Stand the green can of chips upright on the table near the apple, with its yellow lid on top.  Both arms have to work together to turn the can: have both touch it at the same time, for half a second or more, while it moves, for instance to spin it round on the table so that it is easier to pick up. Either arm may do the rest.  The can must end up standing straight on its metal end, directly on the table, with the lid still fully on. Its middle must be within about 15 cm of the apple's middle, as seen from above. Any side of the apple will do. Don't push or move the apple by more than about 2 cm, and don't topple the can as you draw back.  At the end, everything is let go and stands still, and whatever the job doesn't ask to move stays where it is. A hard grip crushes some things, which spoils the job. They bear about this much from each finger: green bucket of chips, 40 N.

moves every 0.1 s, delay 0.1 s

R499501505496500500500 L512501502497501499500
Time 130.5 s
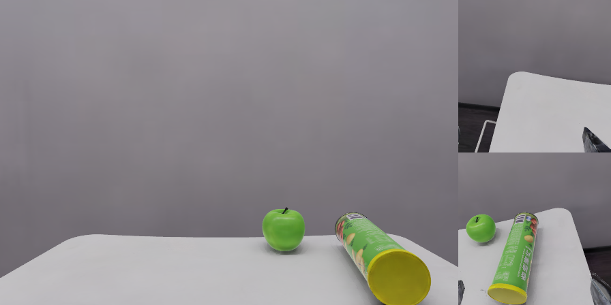C502 R572509324494529595598520500088 L428504327502524597599489501088

R498502510492499500500 L524502504493503498500
R497496516492499500500 L531499507493502498500
R496493519492499501500 L532496509493501497500
R498493513496500501500 L519494506497499497500
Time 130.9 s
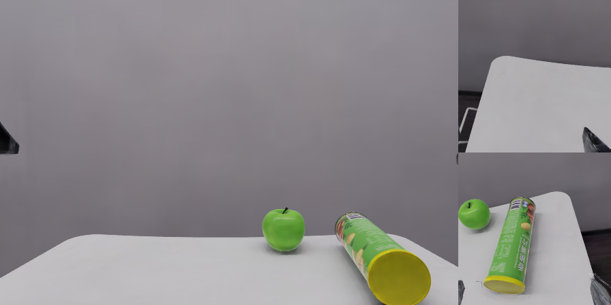C502 R572512327494543590598519498088 L438507328509536593599489495088

R497495514495499501500 L519494507497499496500
R496498519490499501500 L528498507494500496500
R496497517492499501500 L525498506495501496500
R495498516492499501500 L524497507495500496500
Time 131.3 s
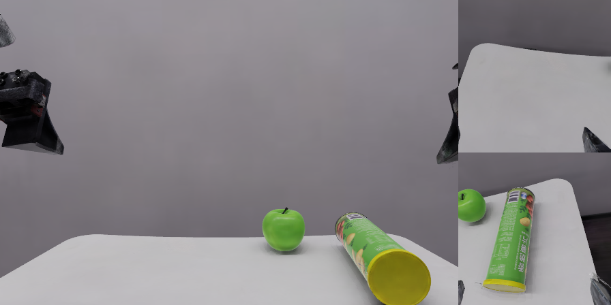C502 R571513333493554584598519496088 L448507329512544589599486494088

R495500518488499501500 L530499508493501497500
R495501518488499501500 L532500507493502496500
R495503517488498501500 L532501507493501496500
R494504517487498501500 L534502508492501496500
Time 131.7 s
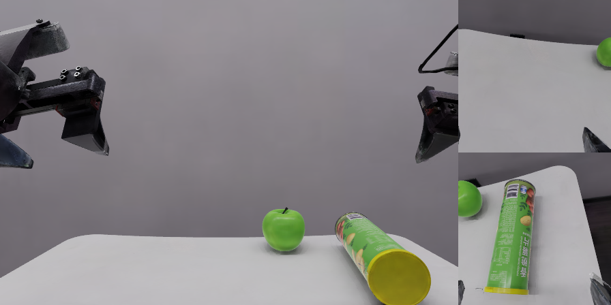C502 R570514341492567573598518494088 L462508332516553583598482492088

R494504518486498501500 L536503507492502497500
R497502510491499500500 L522502504495501498500
R496503510491499500500 L522503503494502498500
R495504514488499501500 L529504505492502498500
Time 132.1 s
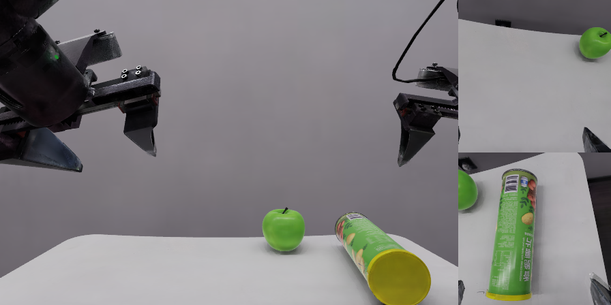C502 R568515346491576564598517493088 L471509334520559578597479491088

R495505518487499501500 L537505506490503497500
R496504509491499501500 L523504503494502498500
R497504509491499501500 L522505502494502498500
R495504515488499501500 L530505504492502498500
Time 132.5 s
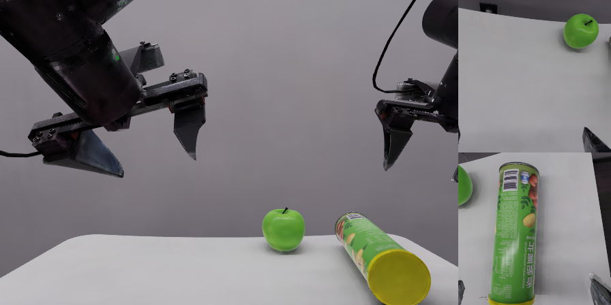C502 R567517353490585551598516492088 L483512336524566571597476490088

R494505519486499501500 L537506506491503497500
R496504509491499500500 L522504502494502498500
R496505507491499500500 L521505502494502499500
R495505512489499501500 L529506504493502499500
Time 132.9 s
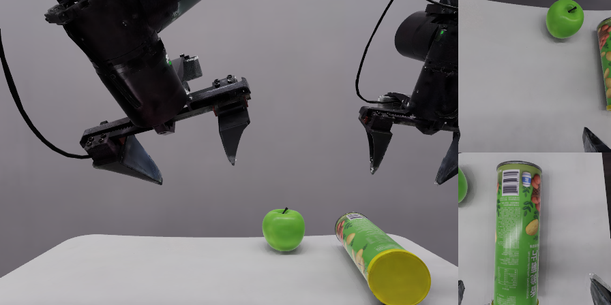C502 R566519359490591539598515490088 L494513338527572564596473490088

R495506516487499501500 L537507505492503498500
R496504507491499501500 L522505502494502499500
R497505506492499501500 L521505502494501499500
R496505511490499501500 L529506504493502499500
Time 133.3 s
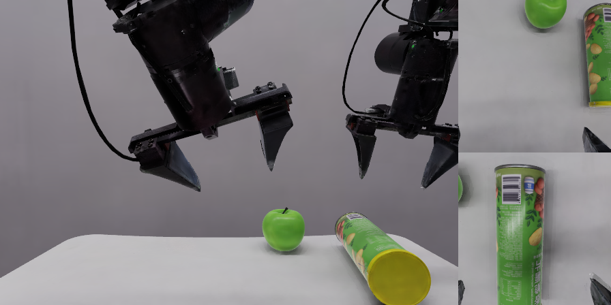C502 R565521364489595529598514489088 L504515340530576558595471488088

R495507515489499500500 L536508504492503498500
R497504506492499500500 L522505501495502499500
R496504505493499500500 L521506502495501499500
R496505510492499501500 L528507505494501499500
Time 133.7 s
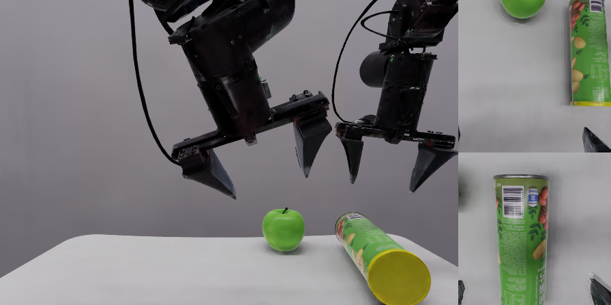C502 R563523370489598519598513489088 L515518342533579551594468488088

R495508513490499501500 L535510504493502498500
R496504504493499501500 L521507501495502499500
R497504503494500500500 L521507501495502499500
R496504509494499500500 L528507504495501499500
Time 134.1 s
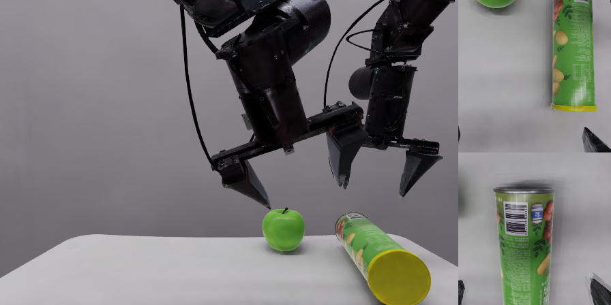C502 R562526376489599510599512488088 L527521344536582545593465488088

R496507510493499500500 L530510504495501499500
R497505504494500501500 L520508501496501500500
R497503502495500501500 L516506501497501500500
R497502503496500501500 L515504502497501500500
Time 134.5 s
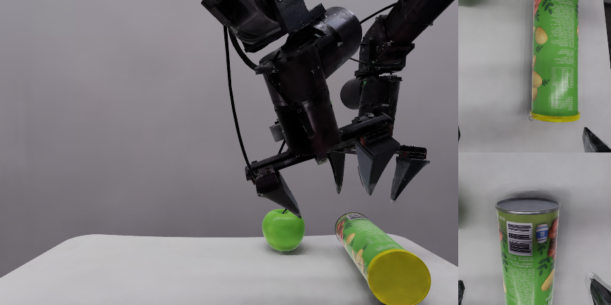C502 R561529380489599505599511488088 L536525346537583541593464489088

R497503502497500501500 L514505501
R497502501497500501500 L511504500
R497500501 L509503500
R498500499497499500500 L508502500498500500500
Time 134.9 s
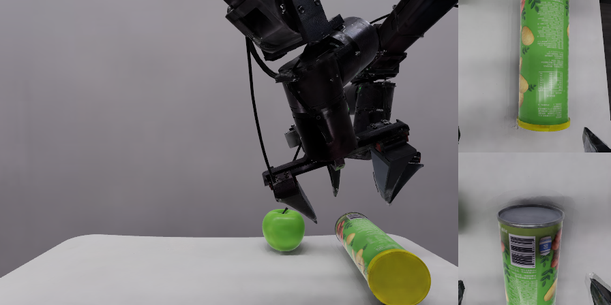C502 R561531382489599502599511488088 L541527347538584539592464488088

R498500499 L507502500
R498500499 L506502500
R498500500 L506502500
R498499499 L505501500
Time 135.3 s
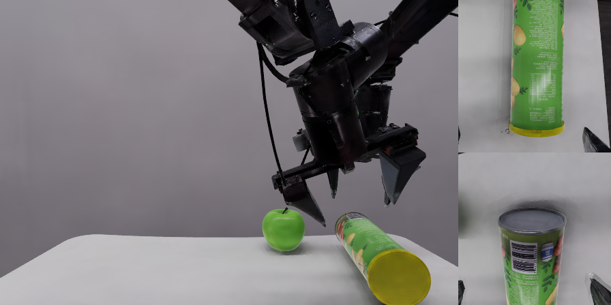C502 R561532383489599501599511488088 L544528347538585537592464489088

R498499498 L503500499
R499498497
R499498497
R499498497
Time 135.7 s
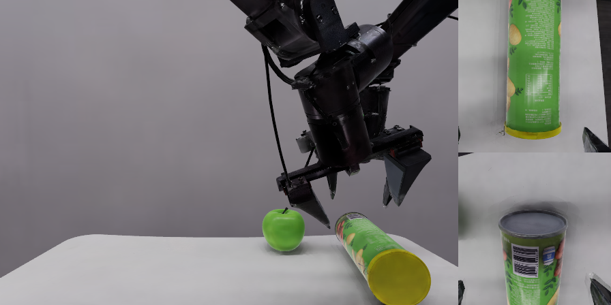C502 R560532384489599501599511488088 L545529347538585537592464489088

R499498497
R499498498
R499498499
hold
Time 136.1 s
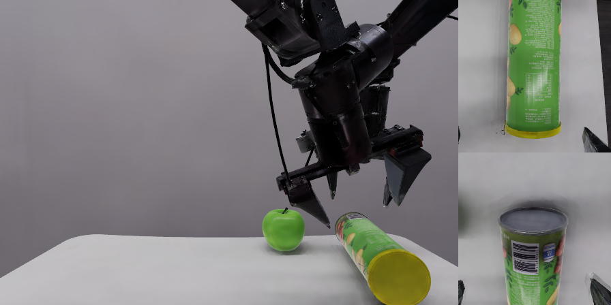C502 R560532383489599500599511488088 L545528347538585537593464489088

hold
R500510501499502501500 L508511507499501499500
R500522503499503501500 L516522513499502499500
R500521503500503500500 L512520509
R500522502 L508519509
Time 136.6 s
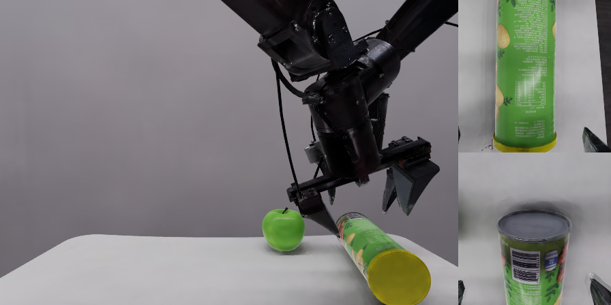C502 R560538383489599498598511487088 L549535349538586535592464488088

R500520504 L511516511
R499520504 L511520511
R499514502 L505513507
R499512501 L504508506
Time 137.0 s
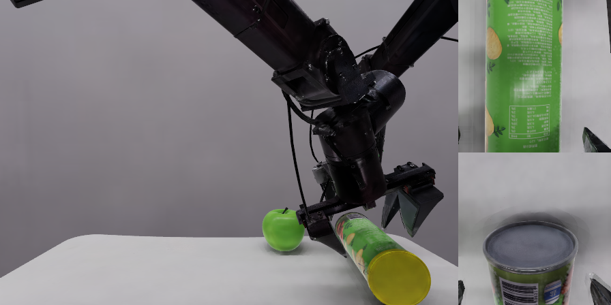C502 R559543383488599499598511486088 L552541352538585535592463488088

R500512502 L506507507
R500512501 L505510506
R500511500 L504510505
R500509501 L503507505
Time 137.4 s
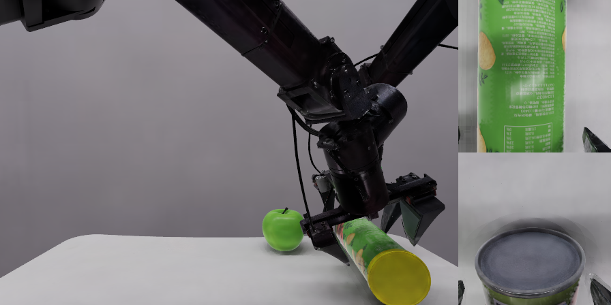C502 R559547383488599500598511486088 L554544354539585535592463488088

R500509501 L503506504
R500510500 L503506504
R500509500 L502507503
R500507501 L501506503
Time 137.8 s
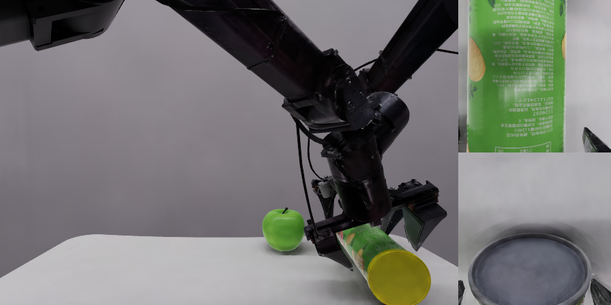C502 R559549384488599500598511486088 L556547355539585536592463488088

R500505501500501500493 L500503502500501501493
R501504501500501500493 L499500501500501501493
R500503501500501500486 L499500501500501500486
R500502501500501500486 L499500501501501500486
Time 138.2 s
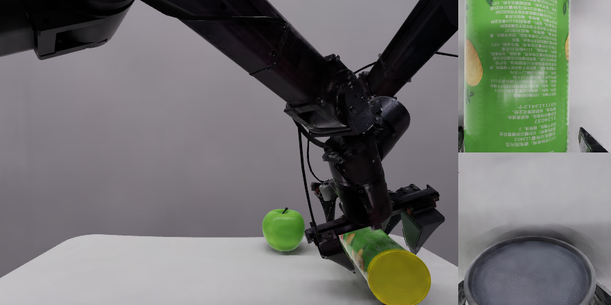C502 R559550384488599500598511486080 L556548355539585535592463488080

R501502501500501500486 L499500501501501500486
R500502500500501500486 L500498502501500500486
R500502500500501500486 L501496502501500499486
R500502500500500500486 L501496502501500499486
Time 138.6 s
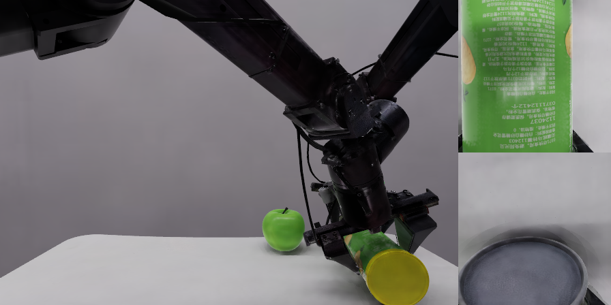C502 R559550384488599500598511485066 L556549355538586535592464487066

R500501500500500500493 L501497502501500499493
R500501500500500500493 L501497502501500499493
R500501500500500500493 L501497502501500499493
L501497502
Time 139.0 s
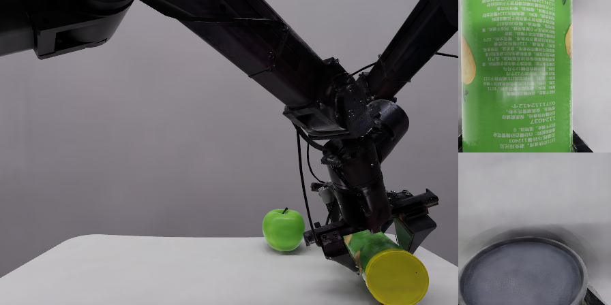C502 R559550384488599500598511485065 L556549355538586535592464487065

L501497502
L501497501
L501498501
L502498501
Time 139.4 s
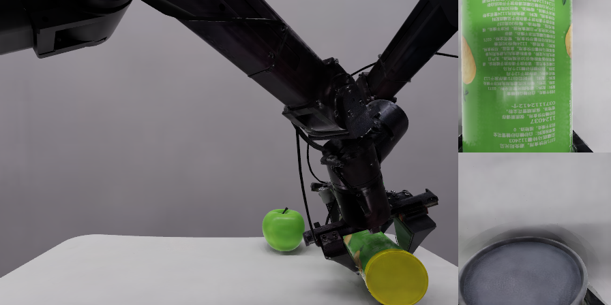C502 R559550384488599500598511485065 L555549355538585535592464487065

L502498501
L501498501
L501498501
L501498501
L501498501
L501498501
L501498501
L501498501
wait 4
R505495498500506500490 L499493500500505500490
R509489496500512500490 L498487498500511500490
R512489492499517500490 L497488496500517500490
R514491490499520499490 L497491497501520499490
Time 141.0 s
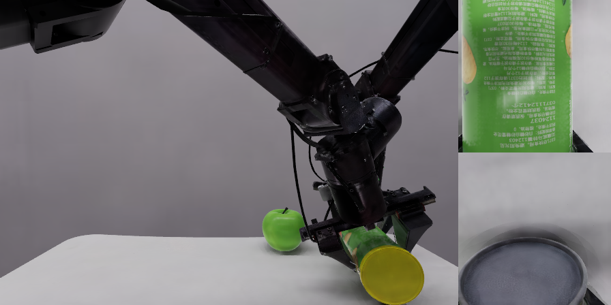C502 R560549383488599501597512477065 L554547354541586531591464480065

R514495489500521499490 L496495497501521499490
R514496488500521499490 L496497497501521499490
R512494487500520500490 L496497497501521499490
R512494486499520500490 L495496497501521499490
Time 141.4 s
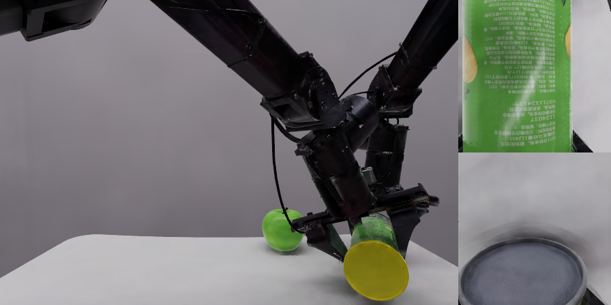C502 R566549379489599504588511453065 L553546353547586519583464458065

R510495484499519500490 L495496496500519499490
R508496485499517499490 L495497496500517499490
R506496486498514499490 L496497497500514499490
R503496491498508500490 L499497499499508498490
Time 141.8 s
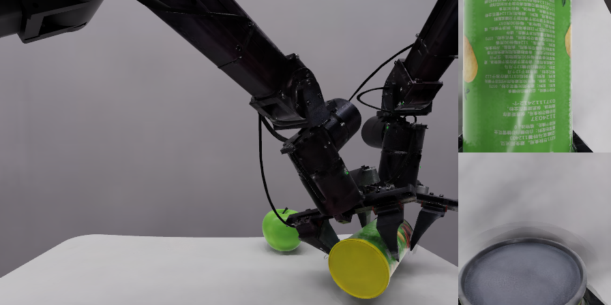C502 R569548374490599508574512434065 L550546352550586509571465439065

R503496491498507499490 L501498498499507498490
R504497489498507499490 L501499497499508498490
R504497488498508499490 L501500497499509498490
R504497488498508499490 L501500497499509498490
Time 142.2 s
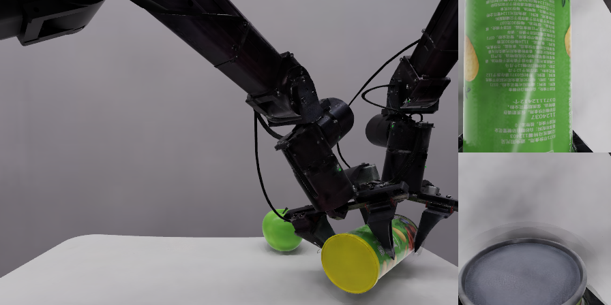C502 R570548373491599509569513429065 L549545352551586506567465434065

R504497487497508499490 L500501496498510498490
R503497489497506499490 L501501496498507498490
R501498491497503499523 L502501497498504498490
R500497493497501499523 L502502497498502498490
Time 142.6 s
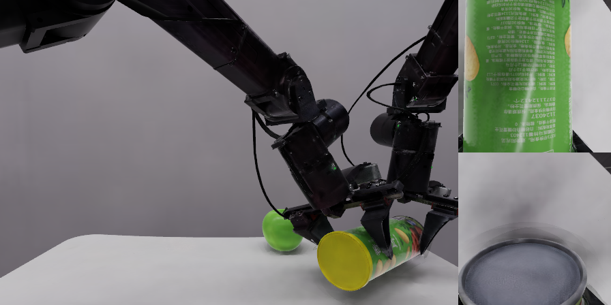C502 R571548371492599509562512423072 L549544352551586502562465430065

R500497494498500500515 L502502496498503498490
R500496497 L498508490496503501490
R501495499 L497509487495503502490
R501495499 L497508490496502502490
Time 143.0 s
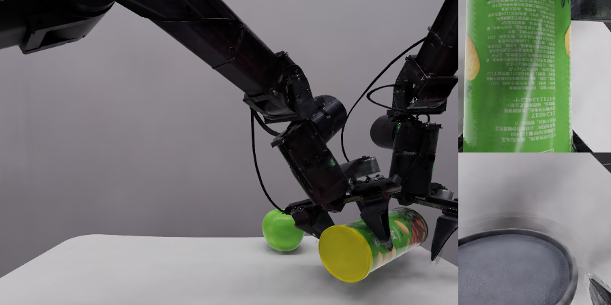C502 R571549369492599507562511423086 L550543353554584503560464429065

R501495500 L497507493497501501490
R500497501 L498506495
L500503498
hold
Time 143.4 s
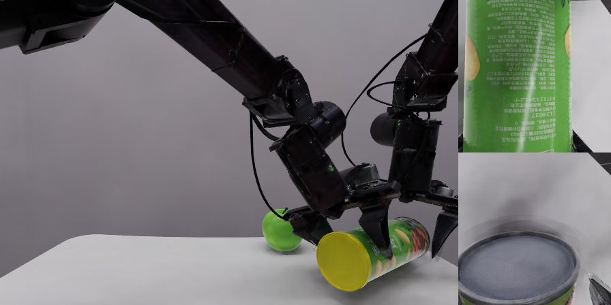C502 R571547369492599507562511423086 L549545352552585500560463429065

hold
hold
hold
R505486502 L500501500501501500490
R511472504 L500502500502502501490
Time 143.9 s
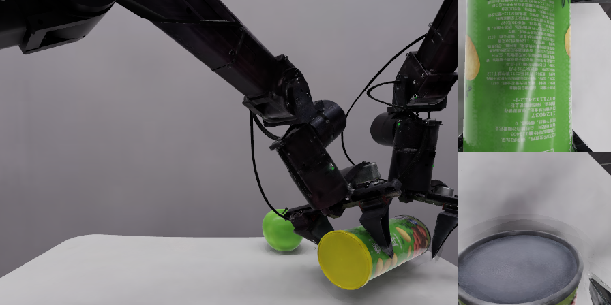C502 R571546369492599507562510423086 L549544352553585500560463429065

R512466504
R516468504 L499502500504502501490
R516470505 L498501501505503501490
R515473505 L498499502506503501490
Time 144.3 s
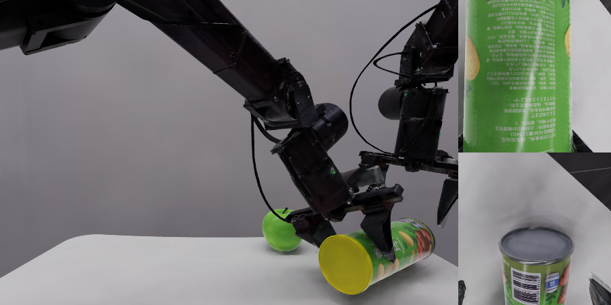C502 R576534372492599509562512422086 L549546351553585500558464426065

R516477505 L500495504510506501490
R516480506 L500495504514508502490
R515486505 L500495504518510502490
R512491503 L501494505519512503490
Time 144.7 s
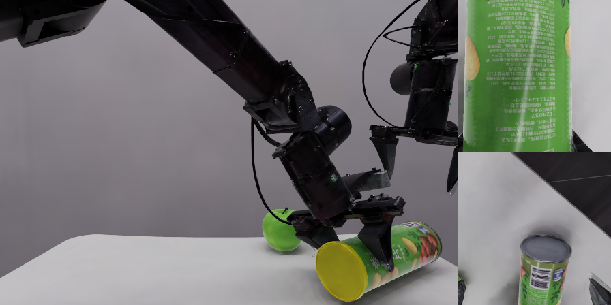C502 R583522377493599510562512423086 L549548350551586506550476417065

R508495503 L501491507520513503490
R506496503 L500490507520513504490
R503500501 L499489508520512505490
R501503499 L499488509520512505490
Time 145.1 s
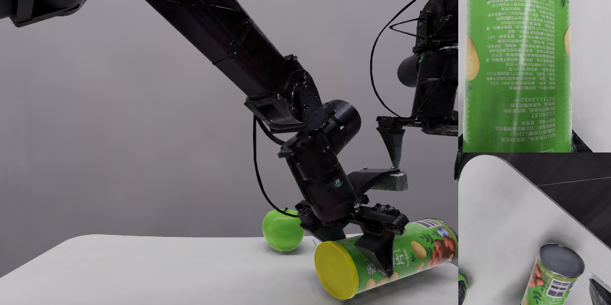C502 R586519378493599509562511423086 L549547351549586515537495407065

R500504499 L499487509520512506490
R500504500 L499486511520512506490
R500504500 L499485511520512507490
R500504500 L499484511520512508490
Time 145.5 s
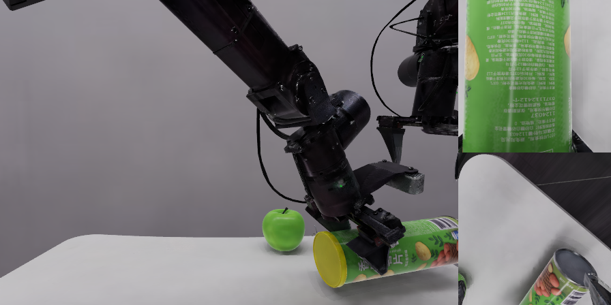C502 R586519378492599508563511423086 L549545353546585526520518404065

R500503500 L499483511519512508490
L498482512519512508490
L498482513519511509490
L498481513519511510490
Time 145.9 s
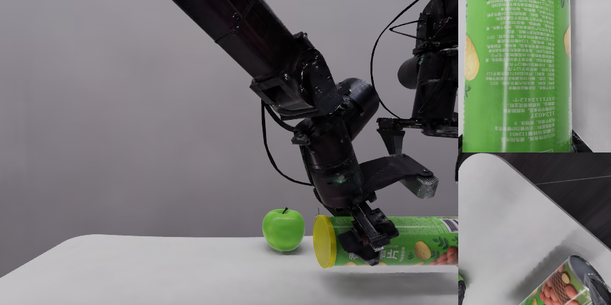C502 R586520378492599507563511423086 L549541355542583536501539408065

L498479513518511510490
L499477513518511510490
L498476514518510511490
L497477514518510512490
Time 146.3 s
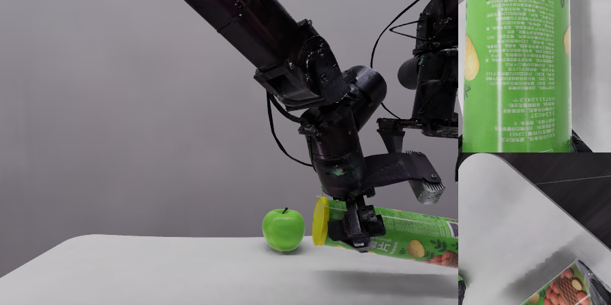C502 R586520378492599507563511423086 L549536358539580546477557421065

L496478514517510512490
L496478514517509513490
L496477514517509513490
L497477513517509514490
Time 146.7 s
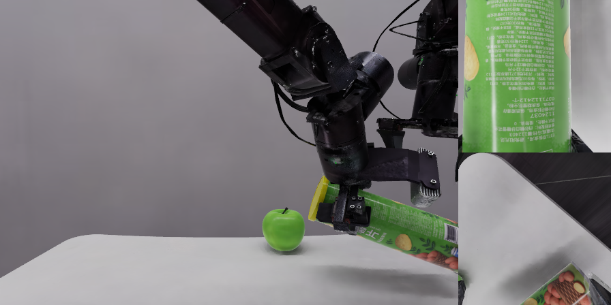C502 R586520378492599507563511423086 L548531362534576556457565437065

L496478512516509514490
L496478513516508515490
L495479513516508516490
L495479513516507516490
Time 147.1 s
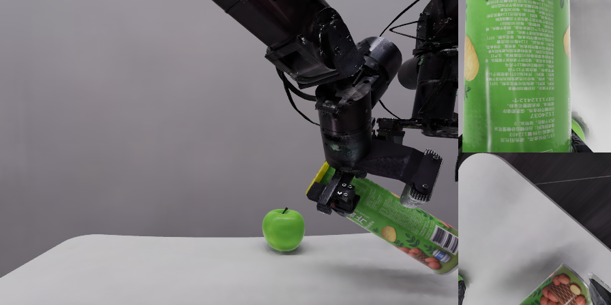C502 R586520378492599507563511423086 L549524366530571564438566457065

L494484512515507517490
L495484512515507517490
L495486511514506518490
L495486511514506518490
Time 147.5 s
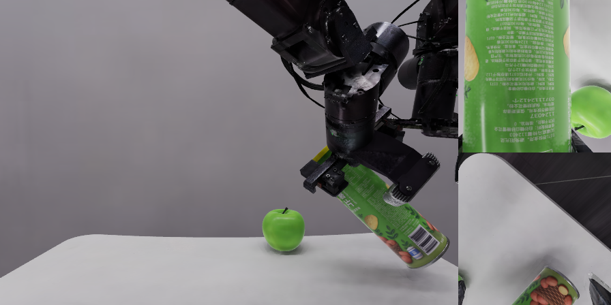C502 R586520378492599507563511423086 L548520368526566571424559473065

L494487510514506518490
L494488510514505519490
L495487510514505519490
L495488509514504519490
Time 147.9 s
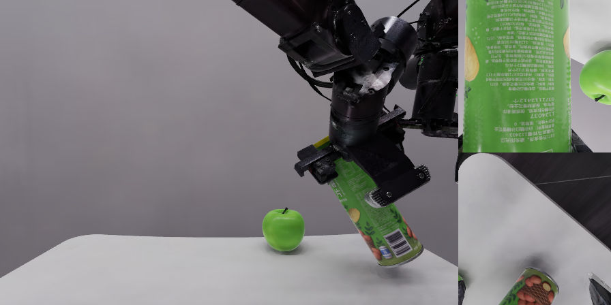C502 R586520378492599507563511423086 L548517371520560577410543491065

L495489508514504519490
L494491508513503520490
L494494507512503519490
L493496506512502519490
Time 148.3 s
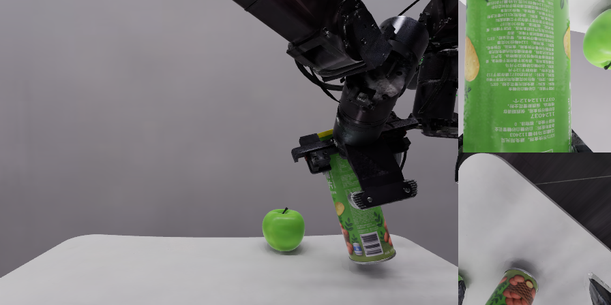C502 R586520378492599507563511423086 L548515372515553584403522504065

L494497505511501517490
L494498504509500515490
L494503503506499509490
L493505503504497505490
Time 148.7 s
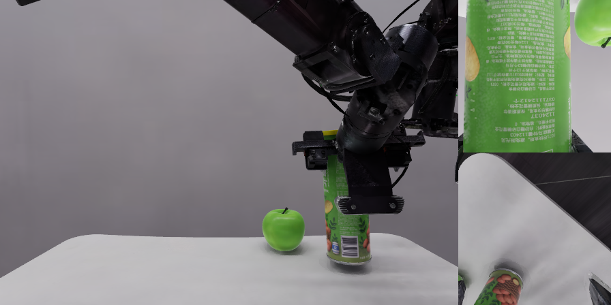C502 R586520378492599507563511423086 L548516373512547587401503511065

L493505503503496502490
L493503503503496502490
L494502503503496501490
L494503503503496501490
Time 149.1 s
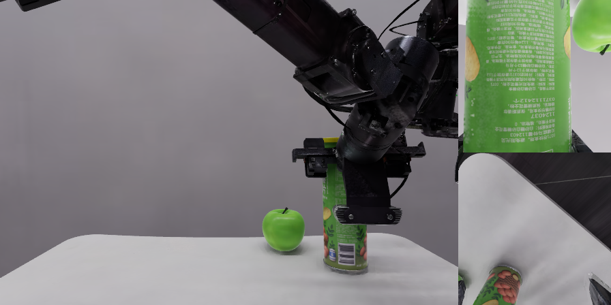C502 R586520378492599507563511423086 L548518373511547588401501512065

L493505503503496501490
L493505503502496501490
L493504502502497502490
L494505502501497502490
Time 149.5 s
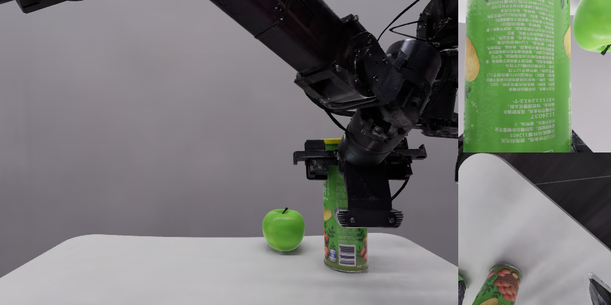C502 R586520378492599507563511423086 L548519373511544589401501511065

L494505502501497502490
L494505501
L494505501
L494504501
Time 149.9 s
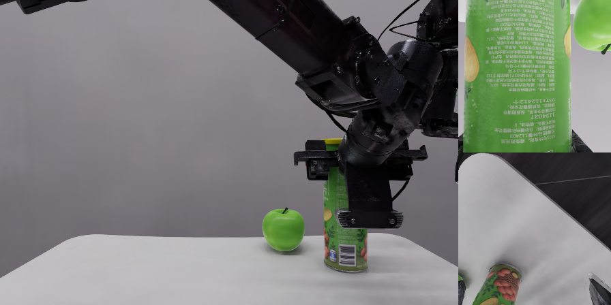C502 R586520378492599507563511423086 L548519373510544589401501511065

L495504501
L495504501
L495504501
L496504501
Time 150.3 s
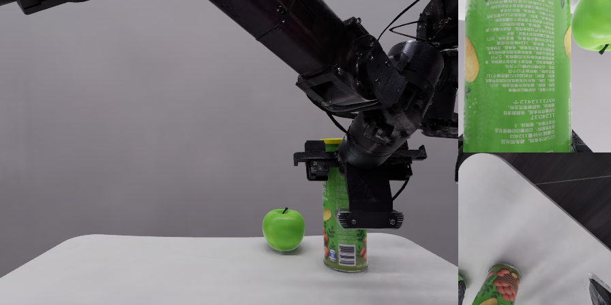C502 R586520378492599507563511423086 L548519373509543590400502509065

L497503501
L497503501
L497503501
L497503500
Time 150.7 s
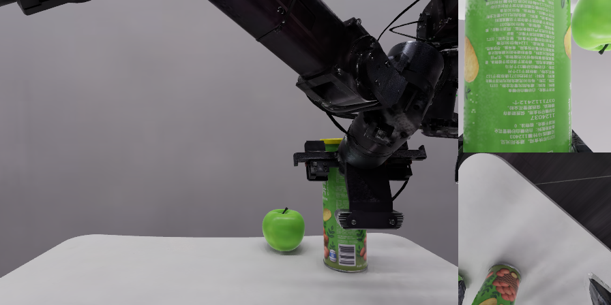C502 R586520378492599507563511423086 L548519373509543590400502509065

L497503500
L497503500
L497503500
L497503500
L498502500
L498502500
L498502500
L499502500
L499502500
L499502500
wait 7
L500502499499501500523
L500501499499501500523
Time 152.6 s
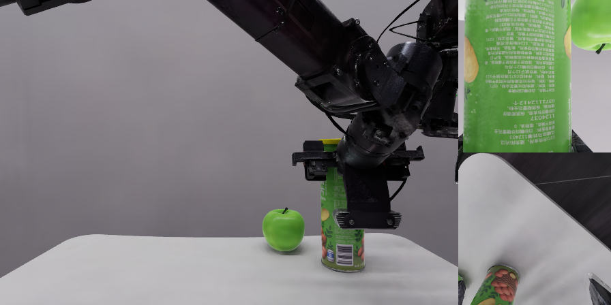C502 R586520378492599507563511423086 L547520374507544590400500508069

L504497500500501497515
L514480500504501491500
L514480500504501491500
L510485499503501493500
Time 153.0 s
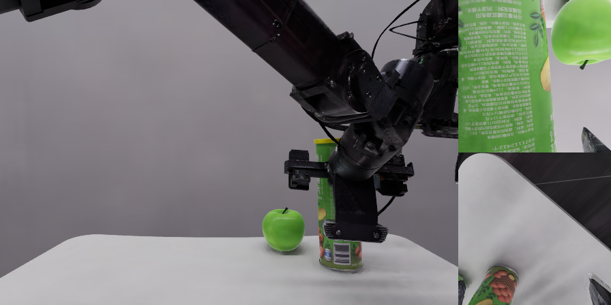C502 R586520378492599507563511423086 L544523374505546589400495508087

L505490500501500496500
L501487488
L499484474
L500487476
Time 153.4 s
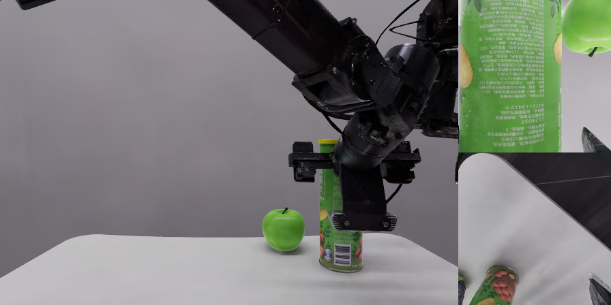C502 R586520378492599507563511423086 L546519372507545589400499508087

L499477473
L494468468
L493452470
L496447473
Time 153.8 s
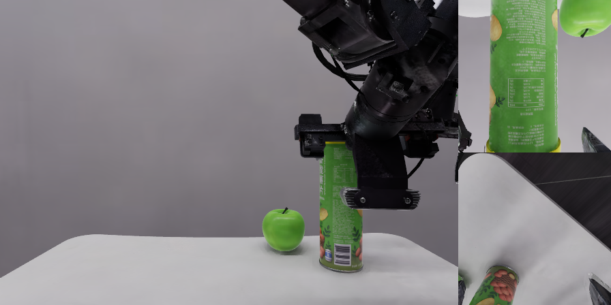C502 R586520378492599507563511423086 L546504359509544589400501509087

L496470485
L495492495
L495506501
L496505501
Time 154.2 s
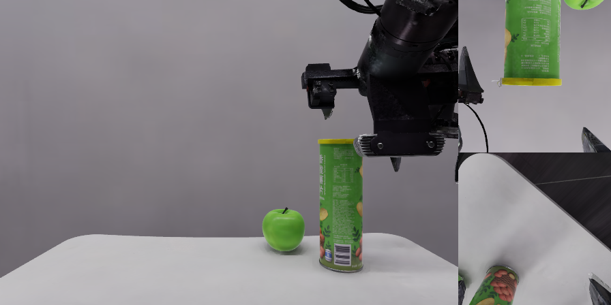C502 R586520378492599507563511423086 L546495354509544589400501510087

L497505501
L498504500
L498503500
L499503501
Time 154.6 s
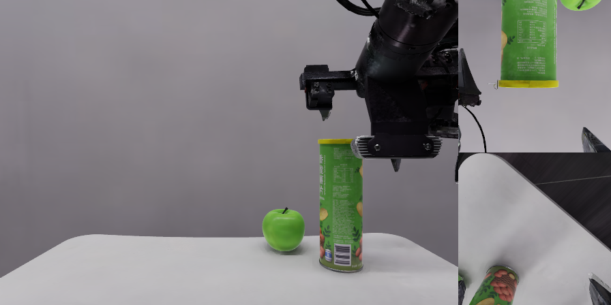C502 R586520378492599507563511423086 L546496355508544589400500509087

L500503501
L500502500
hold
hold
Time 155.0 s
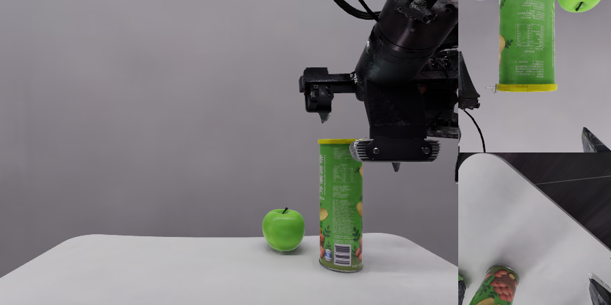C502 R586520378492599507563511423086 L545497355508544589400500509087

hold
hold
hold
hold
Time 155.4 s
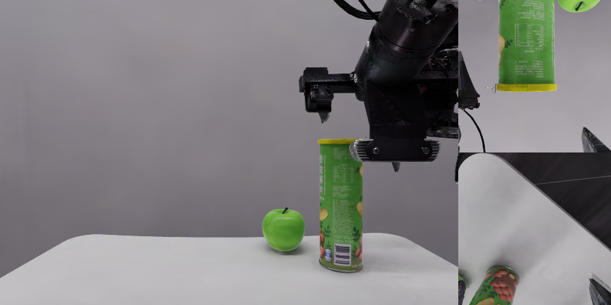C502 R586520378492599507563511423086 L545497355508544589400499509087

hold
hold
hold
hold
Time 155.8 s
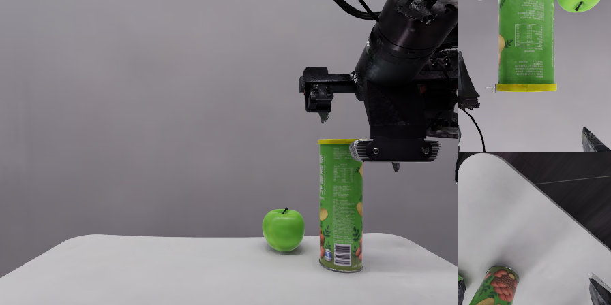C502 R586520378492599507563511423086 L545497355508544589400499509087

hold
hold
hold
hold
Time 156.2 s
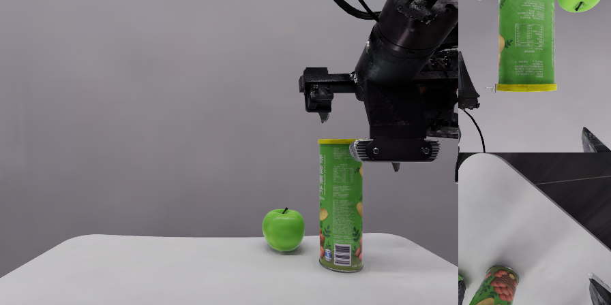C502 R586520378492599507563511423086 L545497355508544589400499509087

done
